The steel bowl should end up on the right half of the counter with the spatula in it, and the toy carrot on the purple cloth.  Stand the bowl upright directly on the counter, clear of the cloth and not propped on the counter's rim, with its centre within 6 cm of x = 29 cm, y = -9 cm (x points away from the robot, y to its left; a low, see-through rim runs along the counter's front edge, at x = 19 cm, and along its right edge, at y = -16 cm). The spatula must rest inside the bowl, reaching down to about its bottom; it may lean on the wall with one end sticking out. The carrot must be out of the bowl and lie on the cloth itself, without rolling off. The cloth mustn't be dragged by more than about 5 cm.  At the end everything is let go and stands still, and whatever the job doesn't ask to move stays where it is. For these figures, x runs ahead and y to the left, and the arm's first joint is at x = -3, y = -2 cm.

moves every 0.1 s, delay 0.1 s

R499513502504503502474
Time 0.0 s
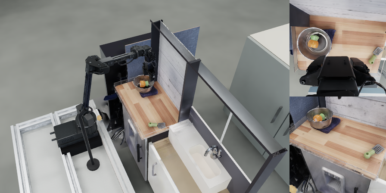C546 R505723496506600498452505588051

R495527506508506505474
R494532506509507507484
R494531504507507507500
R495528502506506506500
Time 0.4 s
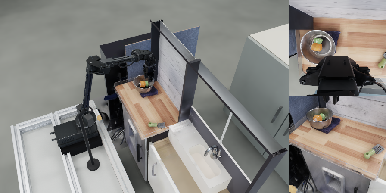C546 R505730499504600508456494590026

R495520502504504505500
R496517502503504504500
R496516503504504504500
R495514502503503504500
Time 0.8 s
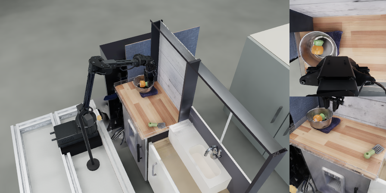C546 R505736500500599514462487591026

R495513501502502503500
R495512502502502503500
R496512502502503503500
R496512502502503503500
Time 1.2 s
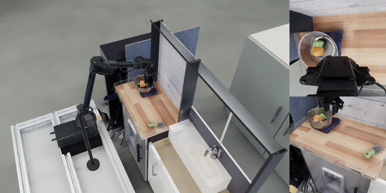C546 R504739500498598517464483592026

R496511501502502503500
R496508501
R496505500
R496505500
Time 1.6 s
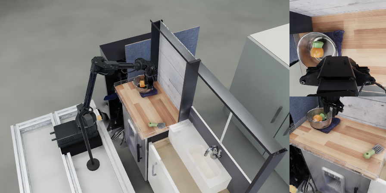C546 R504742500496598519466481592026

R496504501
R496504502
R497504502
R497503501
R498502500
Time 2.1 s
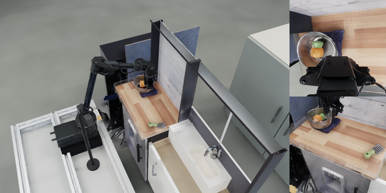C546 R504742500496598520466480592026

R498501501
hold
hold
R499507502
R498512504
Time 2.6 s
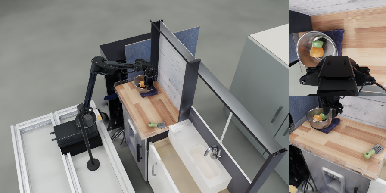C546 R504743501496598520467480592026

R497515504
R497513504
R496510505
R496508504
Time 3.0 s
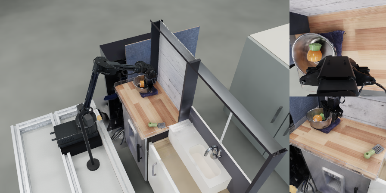C546 R504748501496598520468480592026

R497507503
R497508504
R497508504
R497506502
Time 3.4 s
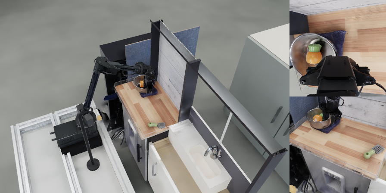C546 R503750502496598520468480592026

R498503501
hold
hold
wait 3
R499500501500500500475
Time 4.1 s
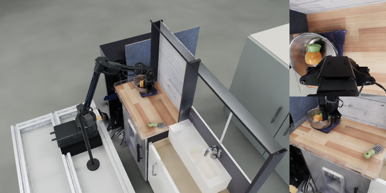C546 R503752503495598520467480592026

R500500501500500500475
R499500501500500500487
hold
hold
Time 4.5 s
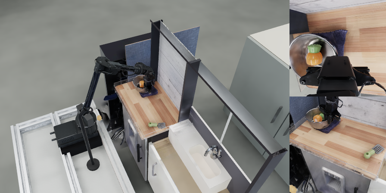C546 R503752503495598520468480592004

hold
R502490499
R503483498
R504477497
R505473496
R506478499
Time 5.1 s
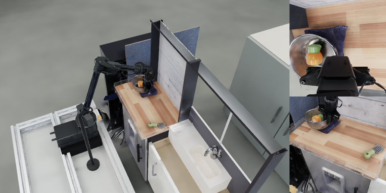C546 R501750502491598518467480592004

R505487499
R504494498
R504494498
R503494497
R503495498
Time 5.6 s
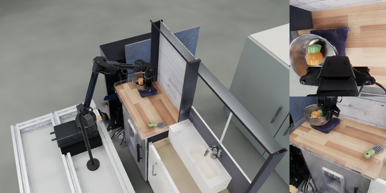C546 R501746503492598519467479592004

R503495498
R502497499
R501498499
hold
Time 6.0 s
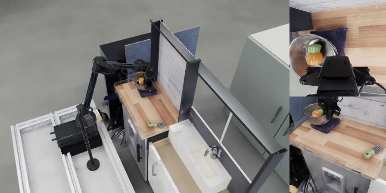C546 R502745502493598519467479592004

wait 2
R506501487
R513501473
R513502474
R513502472
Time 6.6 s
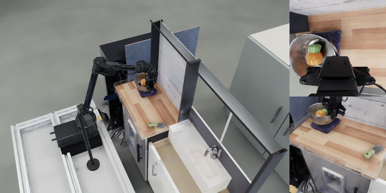C546 R506744497495598520467479592004

R514504469
R513504470
R514504466
R514505464
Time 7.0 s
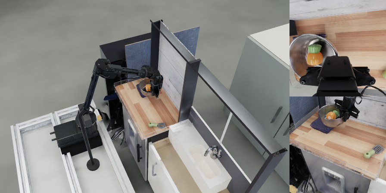C546 R512744487496598520466480592004

R513505468
R512510471
R510515475
R507517478
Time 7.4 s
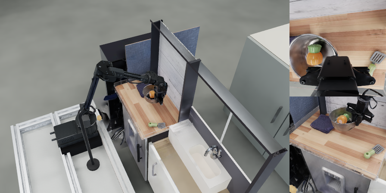C546 R516745475496598520467480592004

R504519487
R501520494
R500518498
R499516499
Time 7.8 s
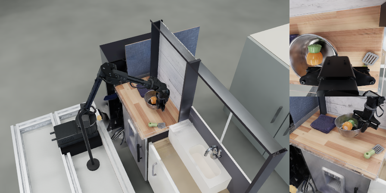C546 R518750470495598519467480592004

R499515499
R499514499
R499514499
R499513499
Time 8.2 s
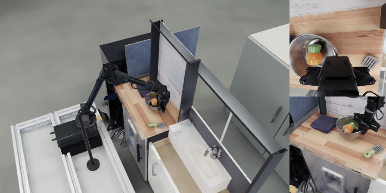C546 R519753470496598519467481592004

R499512500
R498509500
R498507500
R498505500
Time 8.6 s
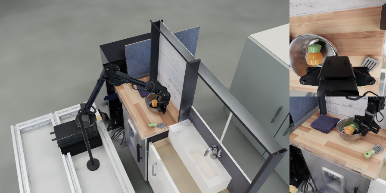C546 R519755470496598518467481592004

R499505501
R498506501
R498506500
R498504501
R499503500
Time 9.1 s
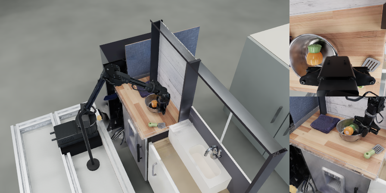C546 R519756470495598519467481592004

hold
hold
R500501500500500500522
R500501500500500500522
R499501500500500500516
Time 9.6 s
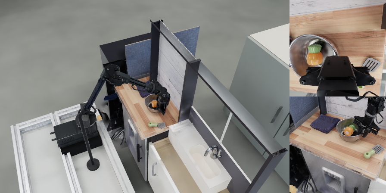C546 R519756470495598519467480592015

hold
hold
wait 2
R501485498
R503469496
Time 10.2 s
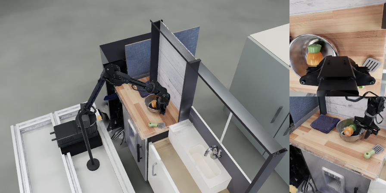C546 R519756470495598519467480592024

R502466499499501500500
R502467503498502497500
R497482515494504496500
R494494522491506496500
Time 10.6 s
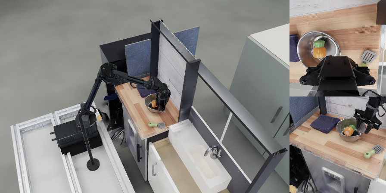C546 R518748469494598518472481594024

R492499526491503497500
R495497519495500497500
R495499515497500498500
R497499513496502498500
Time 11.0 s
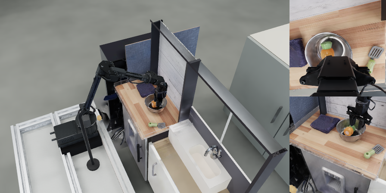C546 R516748476496600509479490597024

R497499513496501497500
R496500512496500498500
R497499511497501498500
R497499510497501499500
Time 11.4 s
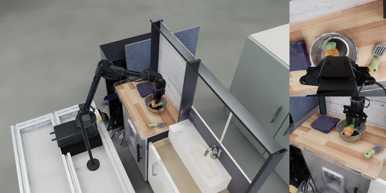C546 R515748479499600505483495598024

R497500510497500499500
R497500509496500498500
R497501507497500499500
R499499505
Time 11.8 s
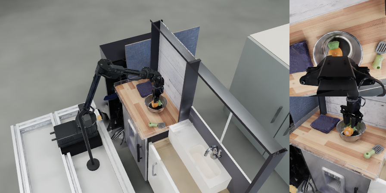C546 R513748482500600501485499599024

R500499503
R500499502
R500499502
R500499502
hold
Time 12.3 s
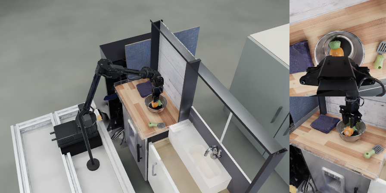C546 R513748482500600501485499599024

hold
hold
hold
hold
R500503500500500500527
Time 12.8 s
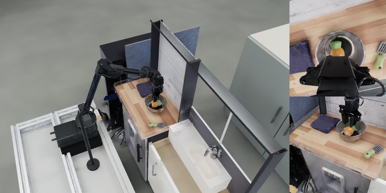C546 R513748483500600500484500599024

R500505500500500500527
R499511499500500500516
R499516499
R497518499
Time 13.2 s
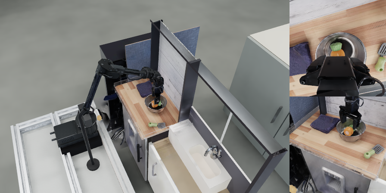C546 R514750483502600501484499599051

R497516499500501501500
R497514499
R497512499
R497510499
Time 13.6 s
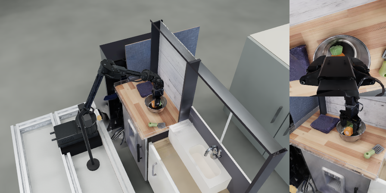C546 R515755484502600501485499599051

R497509499
R497509500
R497510500
R498507499
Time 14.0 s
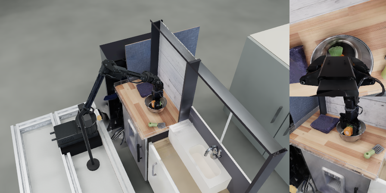C546 R514758483502600501485499599051

R498503499
R499501500
R499501500
R498502499
R498502499
R498501499
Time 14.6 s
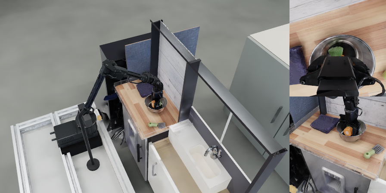C546 R514759483502600501485500599051

R500500500
hold
R500500500500501500460
R500500500500501500460
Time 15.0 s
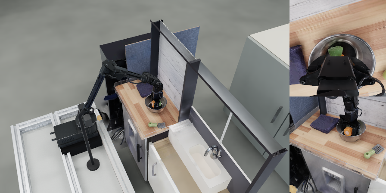C546 R514759483502600501485500599044

R500500500500500500463
R500500500500500500466
R500500500500500500467
R500500500500500500467
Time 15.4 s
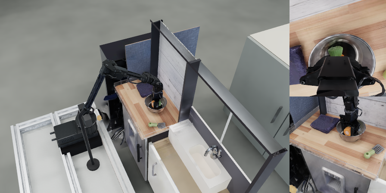C546 R514759483502600501485500599035

R502484499
R502468498
R504458498
R506451498
R506466499501501497490
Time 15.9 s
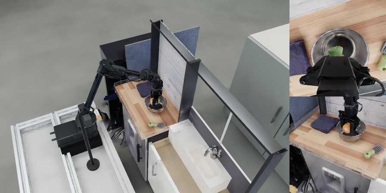C546 R512751483498600499485501599034

R504485500
R502495498
R501496498
R501496499
R502496498
R501497498
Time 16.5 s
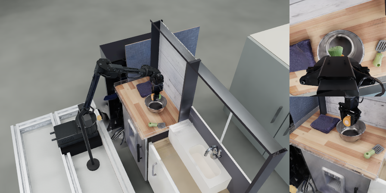C546 R513746483499600500485500599034

R501497499
R501498499
hold
hold
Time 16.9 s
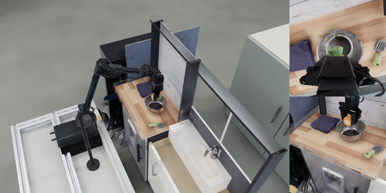C546 R513745483500600500485500599034

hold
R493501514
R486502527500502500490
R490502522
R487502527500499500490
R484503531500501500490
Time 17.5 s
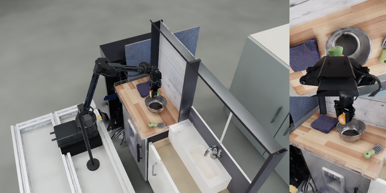C546 R511745489501600500490500599030

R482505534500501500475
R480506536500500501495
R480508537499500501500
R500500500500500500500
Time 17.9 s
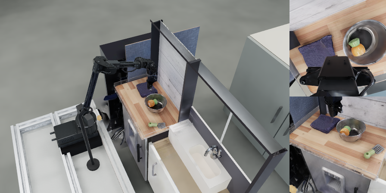C546 R506744500502600501495499600000

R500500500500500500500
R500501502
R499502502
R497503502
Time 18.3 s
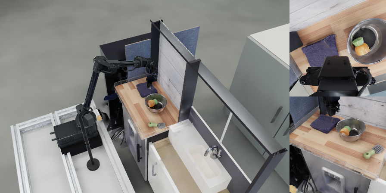C546 R506744501503600501496499600000

R497504502
R498504499501498501540
R499505495502496502540
R502505489505492503540
R504504485508491503522
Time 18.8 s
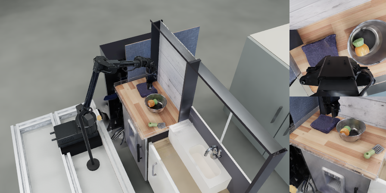C546 R506744501502600502489498599036

R509505475510490503509
R512505471512488504500
R509503479508495502500
R509503480506498502500
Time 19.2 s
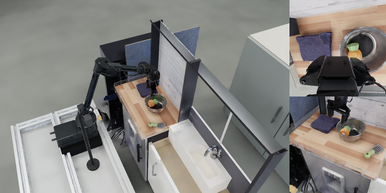C546 R508746493495599514471485594051

R507503482508493502500
R506504482507493503500
R505503486504498502500
R503504489504499502500
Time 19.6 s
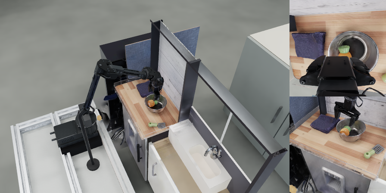C546 R511746487493597522462477589051

R501504491504497503500
R501505490504497503500
R502504491504497503500
R502505491503498503500
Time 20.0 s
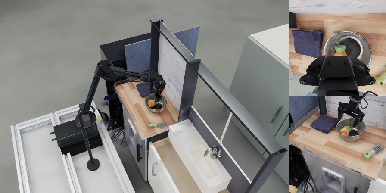C546 R512746484490596526456472586051

R502506491503498503500
R502505492503497502500
R501504494502499502500
R500504497
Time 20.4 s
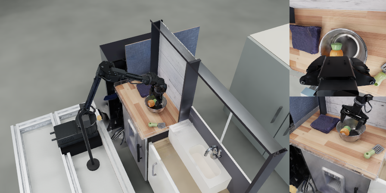C546 R512747481486595528453469583051

R499504500
R499504500
R499504500
R499504500
R499503500
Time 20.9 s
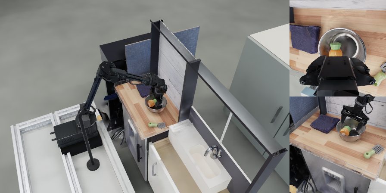C546 R512747480486595529454468583051

hold
hold
hold
R498510502
R497516505500501499500
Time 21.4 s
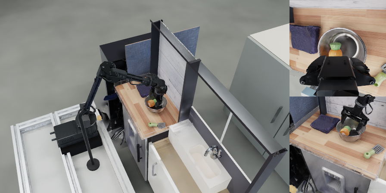C546 R512748480485594529454467582051

R497518506
R495516506
R496513505500500500500
R496511505
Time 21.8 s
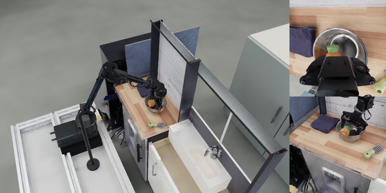C546 R512754481486594530456467583051

R497509505
R497508505
R497510505500500499500
R496512505
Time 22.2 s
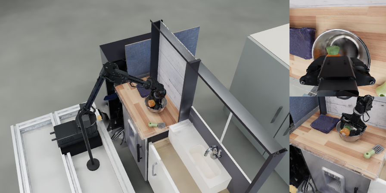C546 R512755482488594531456467584051

R494511504
R493509503
R499502503
R500500502
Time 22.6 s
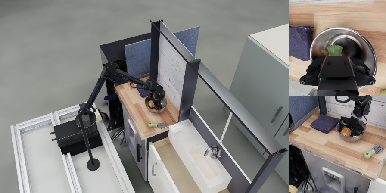C546 R510759483486594531457466584051

R499501502
R499501502
R499500502
hold
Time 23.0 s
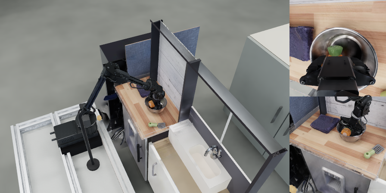C546 R510759483486594530456467584051

hold
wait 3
R500500500500501500460
R500500500500501500460
R501500500500500500462
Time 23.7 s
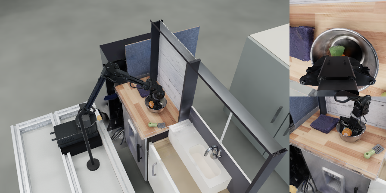C546 R510759483487594531456467583037

R500500499500500500466
R500500499500500500466
R500500500500501500467
R502484498
R503468497
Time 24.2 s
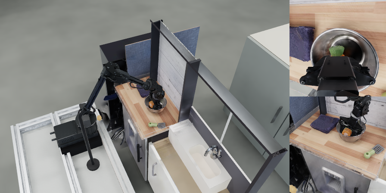C546 R510759483486594531456467583035

R504458496
R506454494
R506469496
R504487497
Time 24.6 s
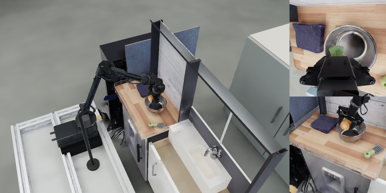C546 R509747484484594531456465583035

R502497496
R501498496
R502497497
R502498497
R501498498
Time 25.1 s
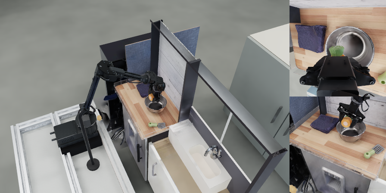C546 R510745483485594531456465583035

R501499498
hold
hold
hold
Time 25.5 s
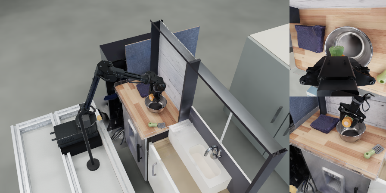C546 R510745483485594531457466583035

hold
R494501514496503499490
R489502527492506498490
R490501524495502498490
R488501530495500497490
R488502533492505496490
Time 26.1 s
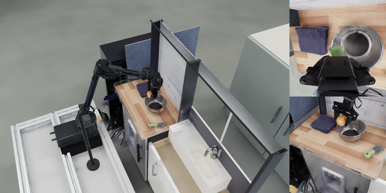C546 R507745488487596523464473590035

R488502534492504495490
R484504540492502496490
R483505540491504496490
R484506536492503497490
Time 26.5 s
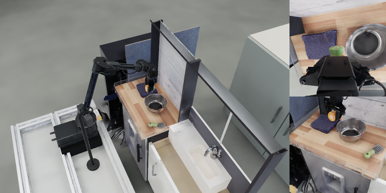C546 R505744499496599512474487596035

R484513532493501498490
R487516526493502499490
R488517520493502500490
R491513513496500500490
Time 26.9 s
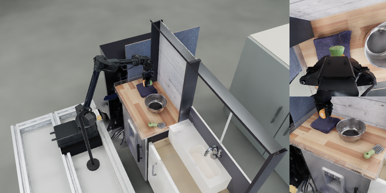C546 R502747510502600503481497598035

R493513507
R496514505
R496515504
R497515503
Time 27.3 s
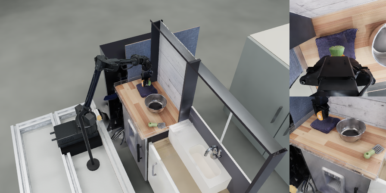C546 R500750512501600501481499598035

R497514503
R497513504
R496513504
R496512504
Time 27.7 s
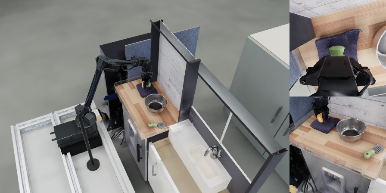C546 R500753513501600501481499598035

R497509503
R497507502
R497505502
R497505502
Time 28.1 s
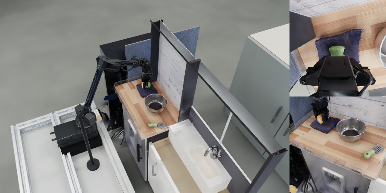C546 R500754514501600501481499598035

R497505502
R498504501
R498503501
hold
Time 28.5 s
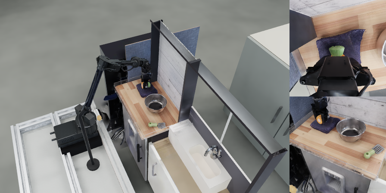C546 R500755514501600501480499598035

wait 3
R500500499500500501514
R500499500500500500512
R500501500499500500510
hold
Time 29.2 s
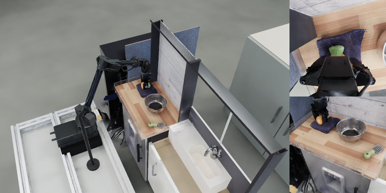C546 R500755514501600501480499598045

hold
hold
R500484499
R502467500
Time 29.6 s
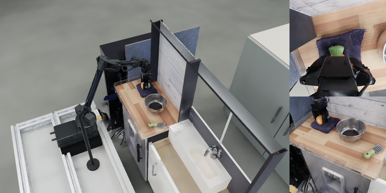C546 R499755514501600500480500598045

R503465494
R506462491503501498500
R507477477502503499500
R509491466501504499500
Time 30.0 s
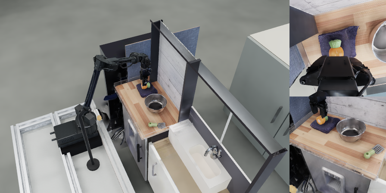C546 R499745512500600500480500598045

R510496467501505500500
R510498467501505499500
R510499465501505499500
R509499462501506499500
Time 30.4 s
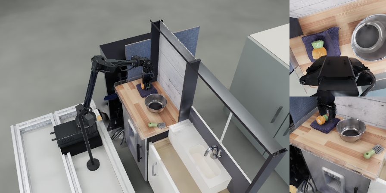C546 R501744500500600499484501599045

R511499460501506499500
R510499460502506499500
R510500460502507499500
R510500460501506499500
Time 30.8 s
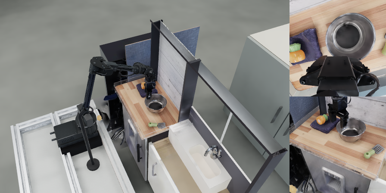C546 R504746486500600499489501599045

R510500459500506499500
R510500459501507499500
R510501459501506499500
R509501461501506499500
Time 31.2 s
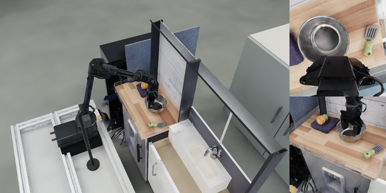C546 R507747471500600499494501600045

R508500465501506499500
R506499473501505499500
R505499478501504499500
R504499481501503499500
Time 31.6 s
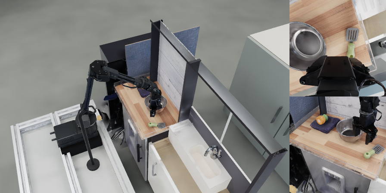C546 R509748460500600499499501600045

R504499483501503499500
R503500486501503499500
R502499489501503499500
R502499490
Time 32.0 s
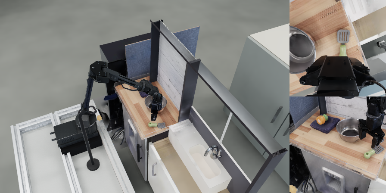C546 R510748454500600499501501600045

R502500491
R502500491501502499500
R502500491
R501500494
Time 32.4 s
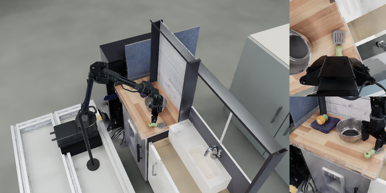C546 R511748452501600499502501600045

R501499497
hold
hold
hold
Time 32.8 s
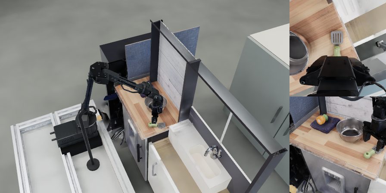C546 R511748451501600499503501600045

hold
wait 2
R499511500500501500492
R498519501500502500492
R498520501500502501495
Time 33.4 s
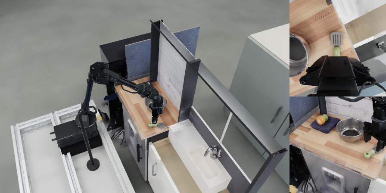C546 R511750450503600500503500600041

R497520501
R498516501
R498513501
R499511502499501501500
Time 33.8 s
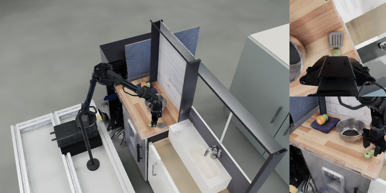C546 R511756450503600500504500600038

R499510502
R499510502
R498510501
R498509501500501501500
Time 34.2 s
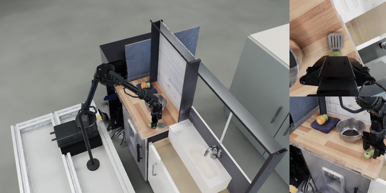C546 R511759450503600500505500600038

R499506501
R499504501
R499502501
R499502501
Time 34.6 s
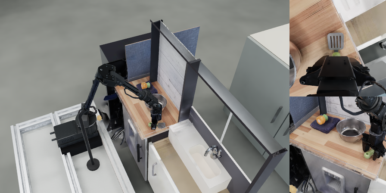C546 R511761450503600500506500600038

R499502501
R499502501
hold
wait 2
R499500500500500500463
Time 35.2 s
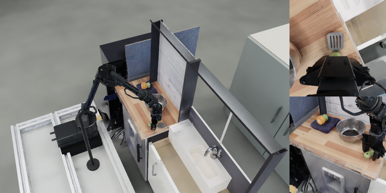C546 R511761450502600500506500600038

R500500500500500500463
R500500500500500500476
R501499500500500500481
R501499500500500500481
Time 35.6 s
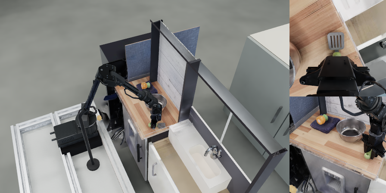C546 R511761450502600500506500600020

R500499500500500500481
R500485500
R502471500
R503458500
R503450500
R505459508500499496490
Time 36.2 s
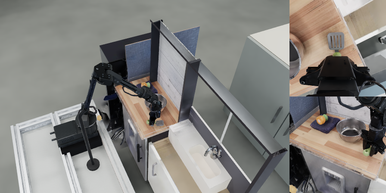C546 R508753450497600500507501600020

R504472515500499497490
R501488527
R499497536
R499500533499497499490
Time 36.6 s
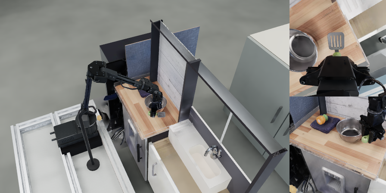C546 R510745457500600500510500600020

R499503533499497499490
R499505532
R498505530499497500490
R499503523
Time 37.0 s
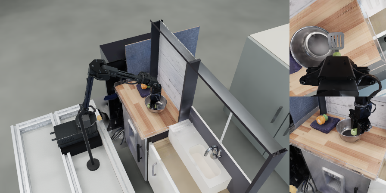C546 R509745469500600500510500600020

R500502519
R500502515
R500502513
R499501511
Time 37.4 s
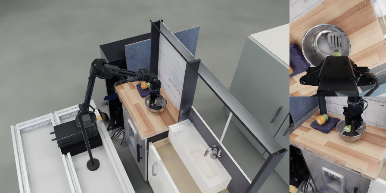C546 R509746476500600501509499600020

R500501509
R501501509
R501501508
R500501509
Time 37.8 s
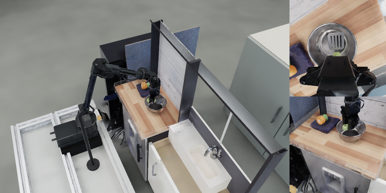C546 R509747479500600501509499600020

R501499506
R501499503
hold
hold
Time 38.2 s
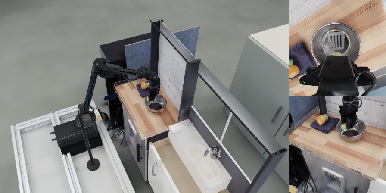C546 R509747481501600501508499600020

hold
hold
hold
hold
hold
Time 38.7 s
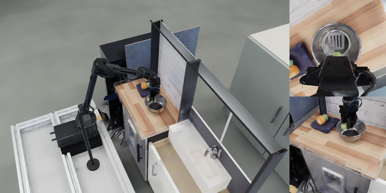C546 R509747481501600500508500600020

R499510500
R499518500
R497521500
R498517500
R497514499
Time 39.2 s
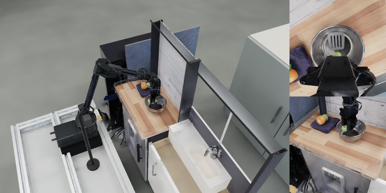C546 R510751482502600501507499600020

R498512499
R498511499
R498510500
R497510500
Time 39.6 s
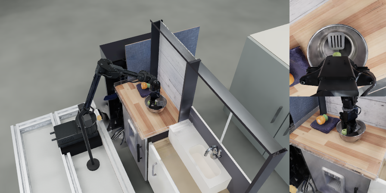C546 R510755482502600500507499600020

R497510499
R498508500
R498504500
R499502500
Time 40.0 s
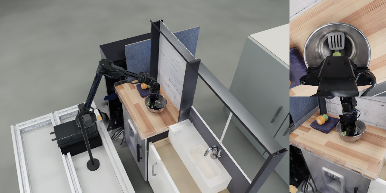C546 R510758482502600500507500600020

hold
hold
hold
hold
hold
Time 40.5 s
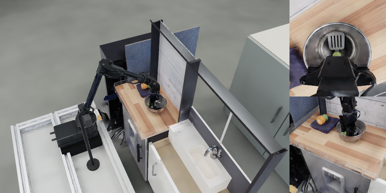C546 R510758482502600500507500600020

hold
R500500500500500500514
R500500500501500500511
R500500500500500500509
hold
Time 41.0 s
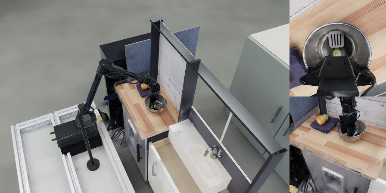C546 R510759482502600500507500600030

hold
hold
R500485500
R501471500
R502461499
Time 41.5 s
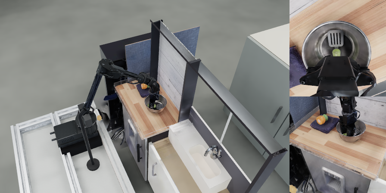C546 R508758481500600499507501600030

R503456498
R505468491505505497500
R504481485508510496500
R503493479509512497500
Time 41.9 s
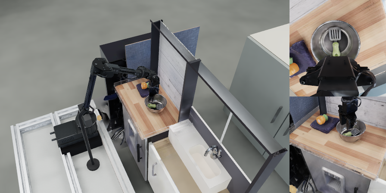C546 R508746480501600501510499599030

R502498477508512497500
R502499479507511497500
R503497488504506498500
R503497490504505498500
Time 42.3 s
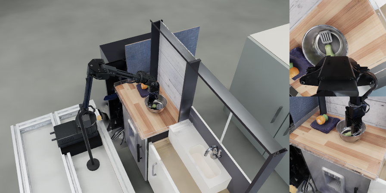C546 R508746474504599510523489597030

R502498491504505498500
R501498489504506498500
R502498490504506498500
R502498490503505498500
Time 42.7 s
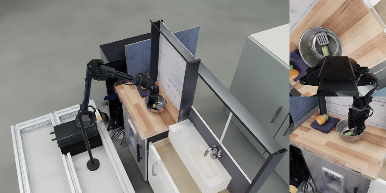C546 R508746471505599515529484595030

R502498490503505498500
R502498491503505498500
R502497494502503498500
R502497497
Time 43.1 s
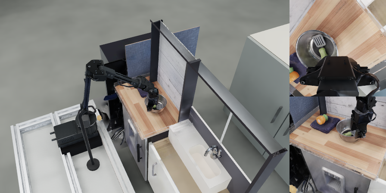C546 R508747468507598518533481592030

R502497499
R502497498
R502497498
R502497499
R501497499
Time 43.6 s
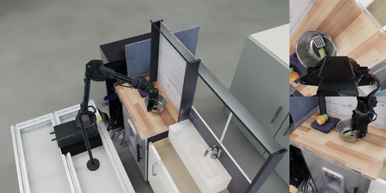C546 R509747468507598518533481592030

hold
hold
hold
hold
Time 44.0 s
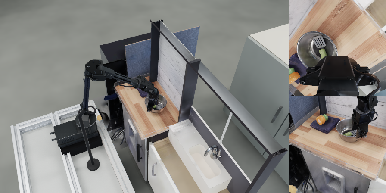C546 R509746468508598518534480592030

R500508502500500500496
R500515504
R499517504
R498517504
R497515504
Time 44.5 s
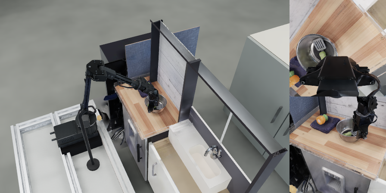C546 R510749468511598519535478591027

R497513504
R497511505
R497511505
R497511504
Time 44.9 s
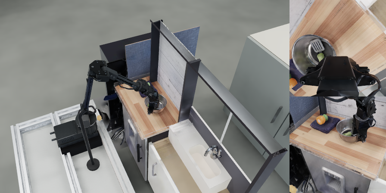C546 R510752468511598519535478591027

R498510504
R497507503
R498505503
R498504502
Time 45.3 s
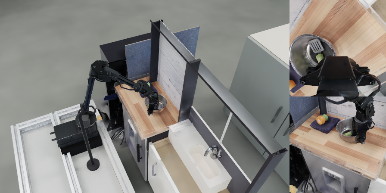C546 R510754469511598519535479591027

R498504502
R498504502
R498503502
R498502502
R499502502
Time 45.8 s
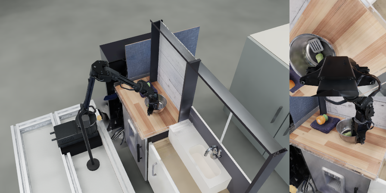C546 R510755469510598519535479591027

hold
hold
hold
hold
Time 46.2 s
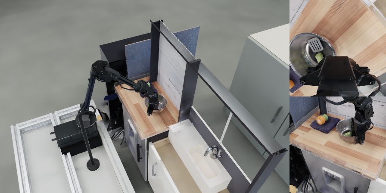C546 R509755469509598519534479592027

R500499500500500500474
R500499500500500500474
R500500500500500500487
hold
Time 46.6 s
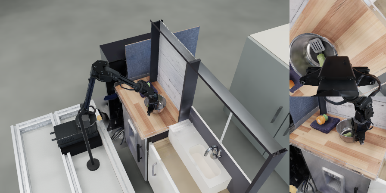C546 R509755469509598519534479592004

hold
hold
R502488498
R504475495
R503481496
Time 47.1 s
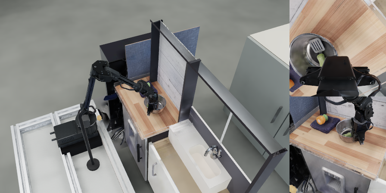C546 R508755469507598519534480592004

R505488497
R503493498
R503495498
R503495497
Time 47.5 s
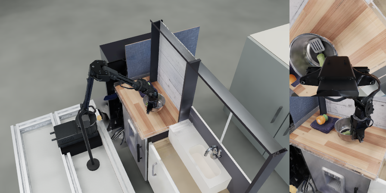C546 R508752470506598519534480592004

R502496498
R502496498
R501497499
hold
hold
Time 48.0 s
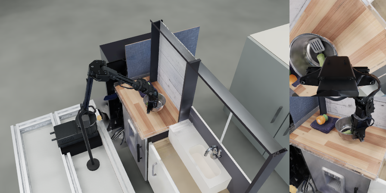C546 R508751469507598519534480592004

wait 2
R498501485
R497503470
R497502473
R497503474
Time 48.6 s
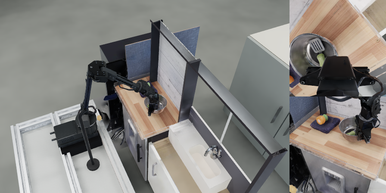C546 R509750463509598518533480592004

R497504476
R496505476
R497504480
R497503487
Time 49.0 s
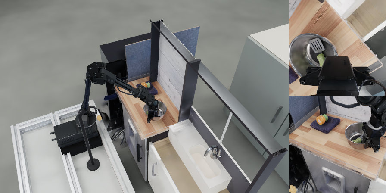C546 R508751454509598518533481593004

R498505492
R497509495
R497509496
R497510496
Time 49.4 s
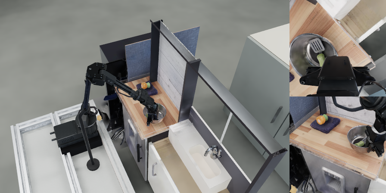C546 R508752451509598518533480592004

R497511496
R497511496
R498511496
R498509499
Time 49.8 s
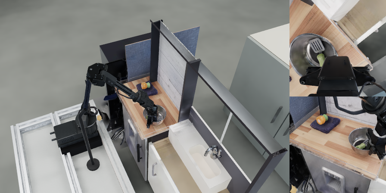C546 R508754449510598518533480592004

R498507500
R497505501
R497505501
R498505501
R498505501
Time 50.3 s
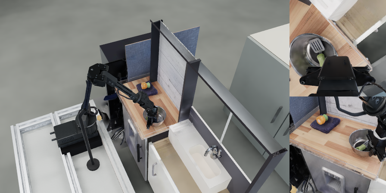C546 R508755448509598518533480592004

R498504501
R499502500
hold
R499501500500500500522
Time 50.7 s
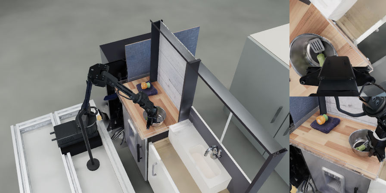C546 R508755448509598519533479592004

R499501500500500500522
R499501500500500501516
hold
hold
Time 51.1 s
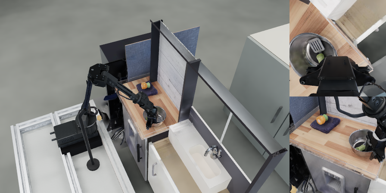C546 R507756448509598518533479592024

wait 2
R500488498
R500476496
R499465493
R500456490
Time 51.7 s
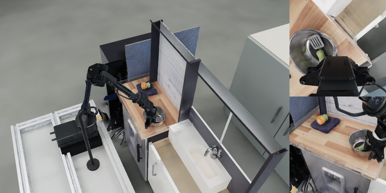C546 R505753448505598520534480592024

R502457490499500496500
R502462492499500497500
R501477494
R502489496
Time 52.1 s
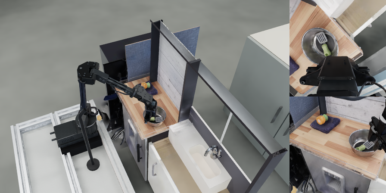C546 R505739446506598520534479592024

R500496498
R500497499
R500496498
R500496498
R500497499
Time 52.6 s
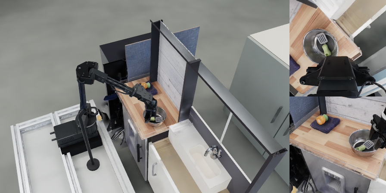C546 R505738445507598520534479592024

hold
hold
hold
hold
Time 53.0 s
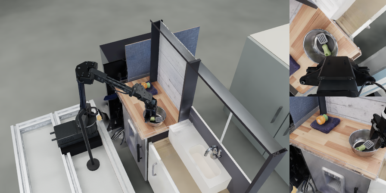C546 R505737445507598519534479592024

hold
hold
hold
hold
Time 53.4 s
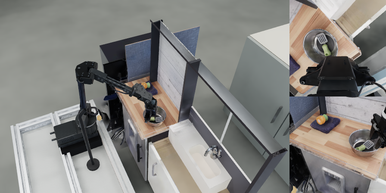C546 R505737445507598519534479592024

hold
hold
hold
hold
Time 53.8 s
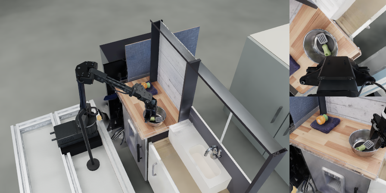C546 R505737445507598519534479592024

hold
hold
hold
hold
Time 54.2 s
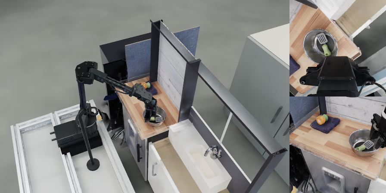C546 R505737445507598519534479592024

done
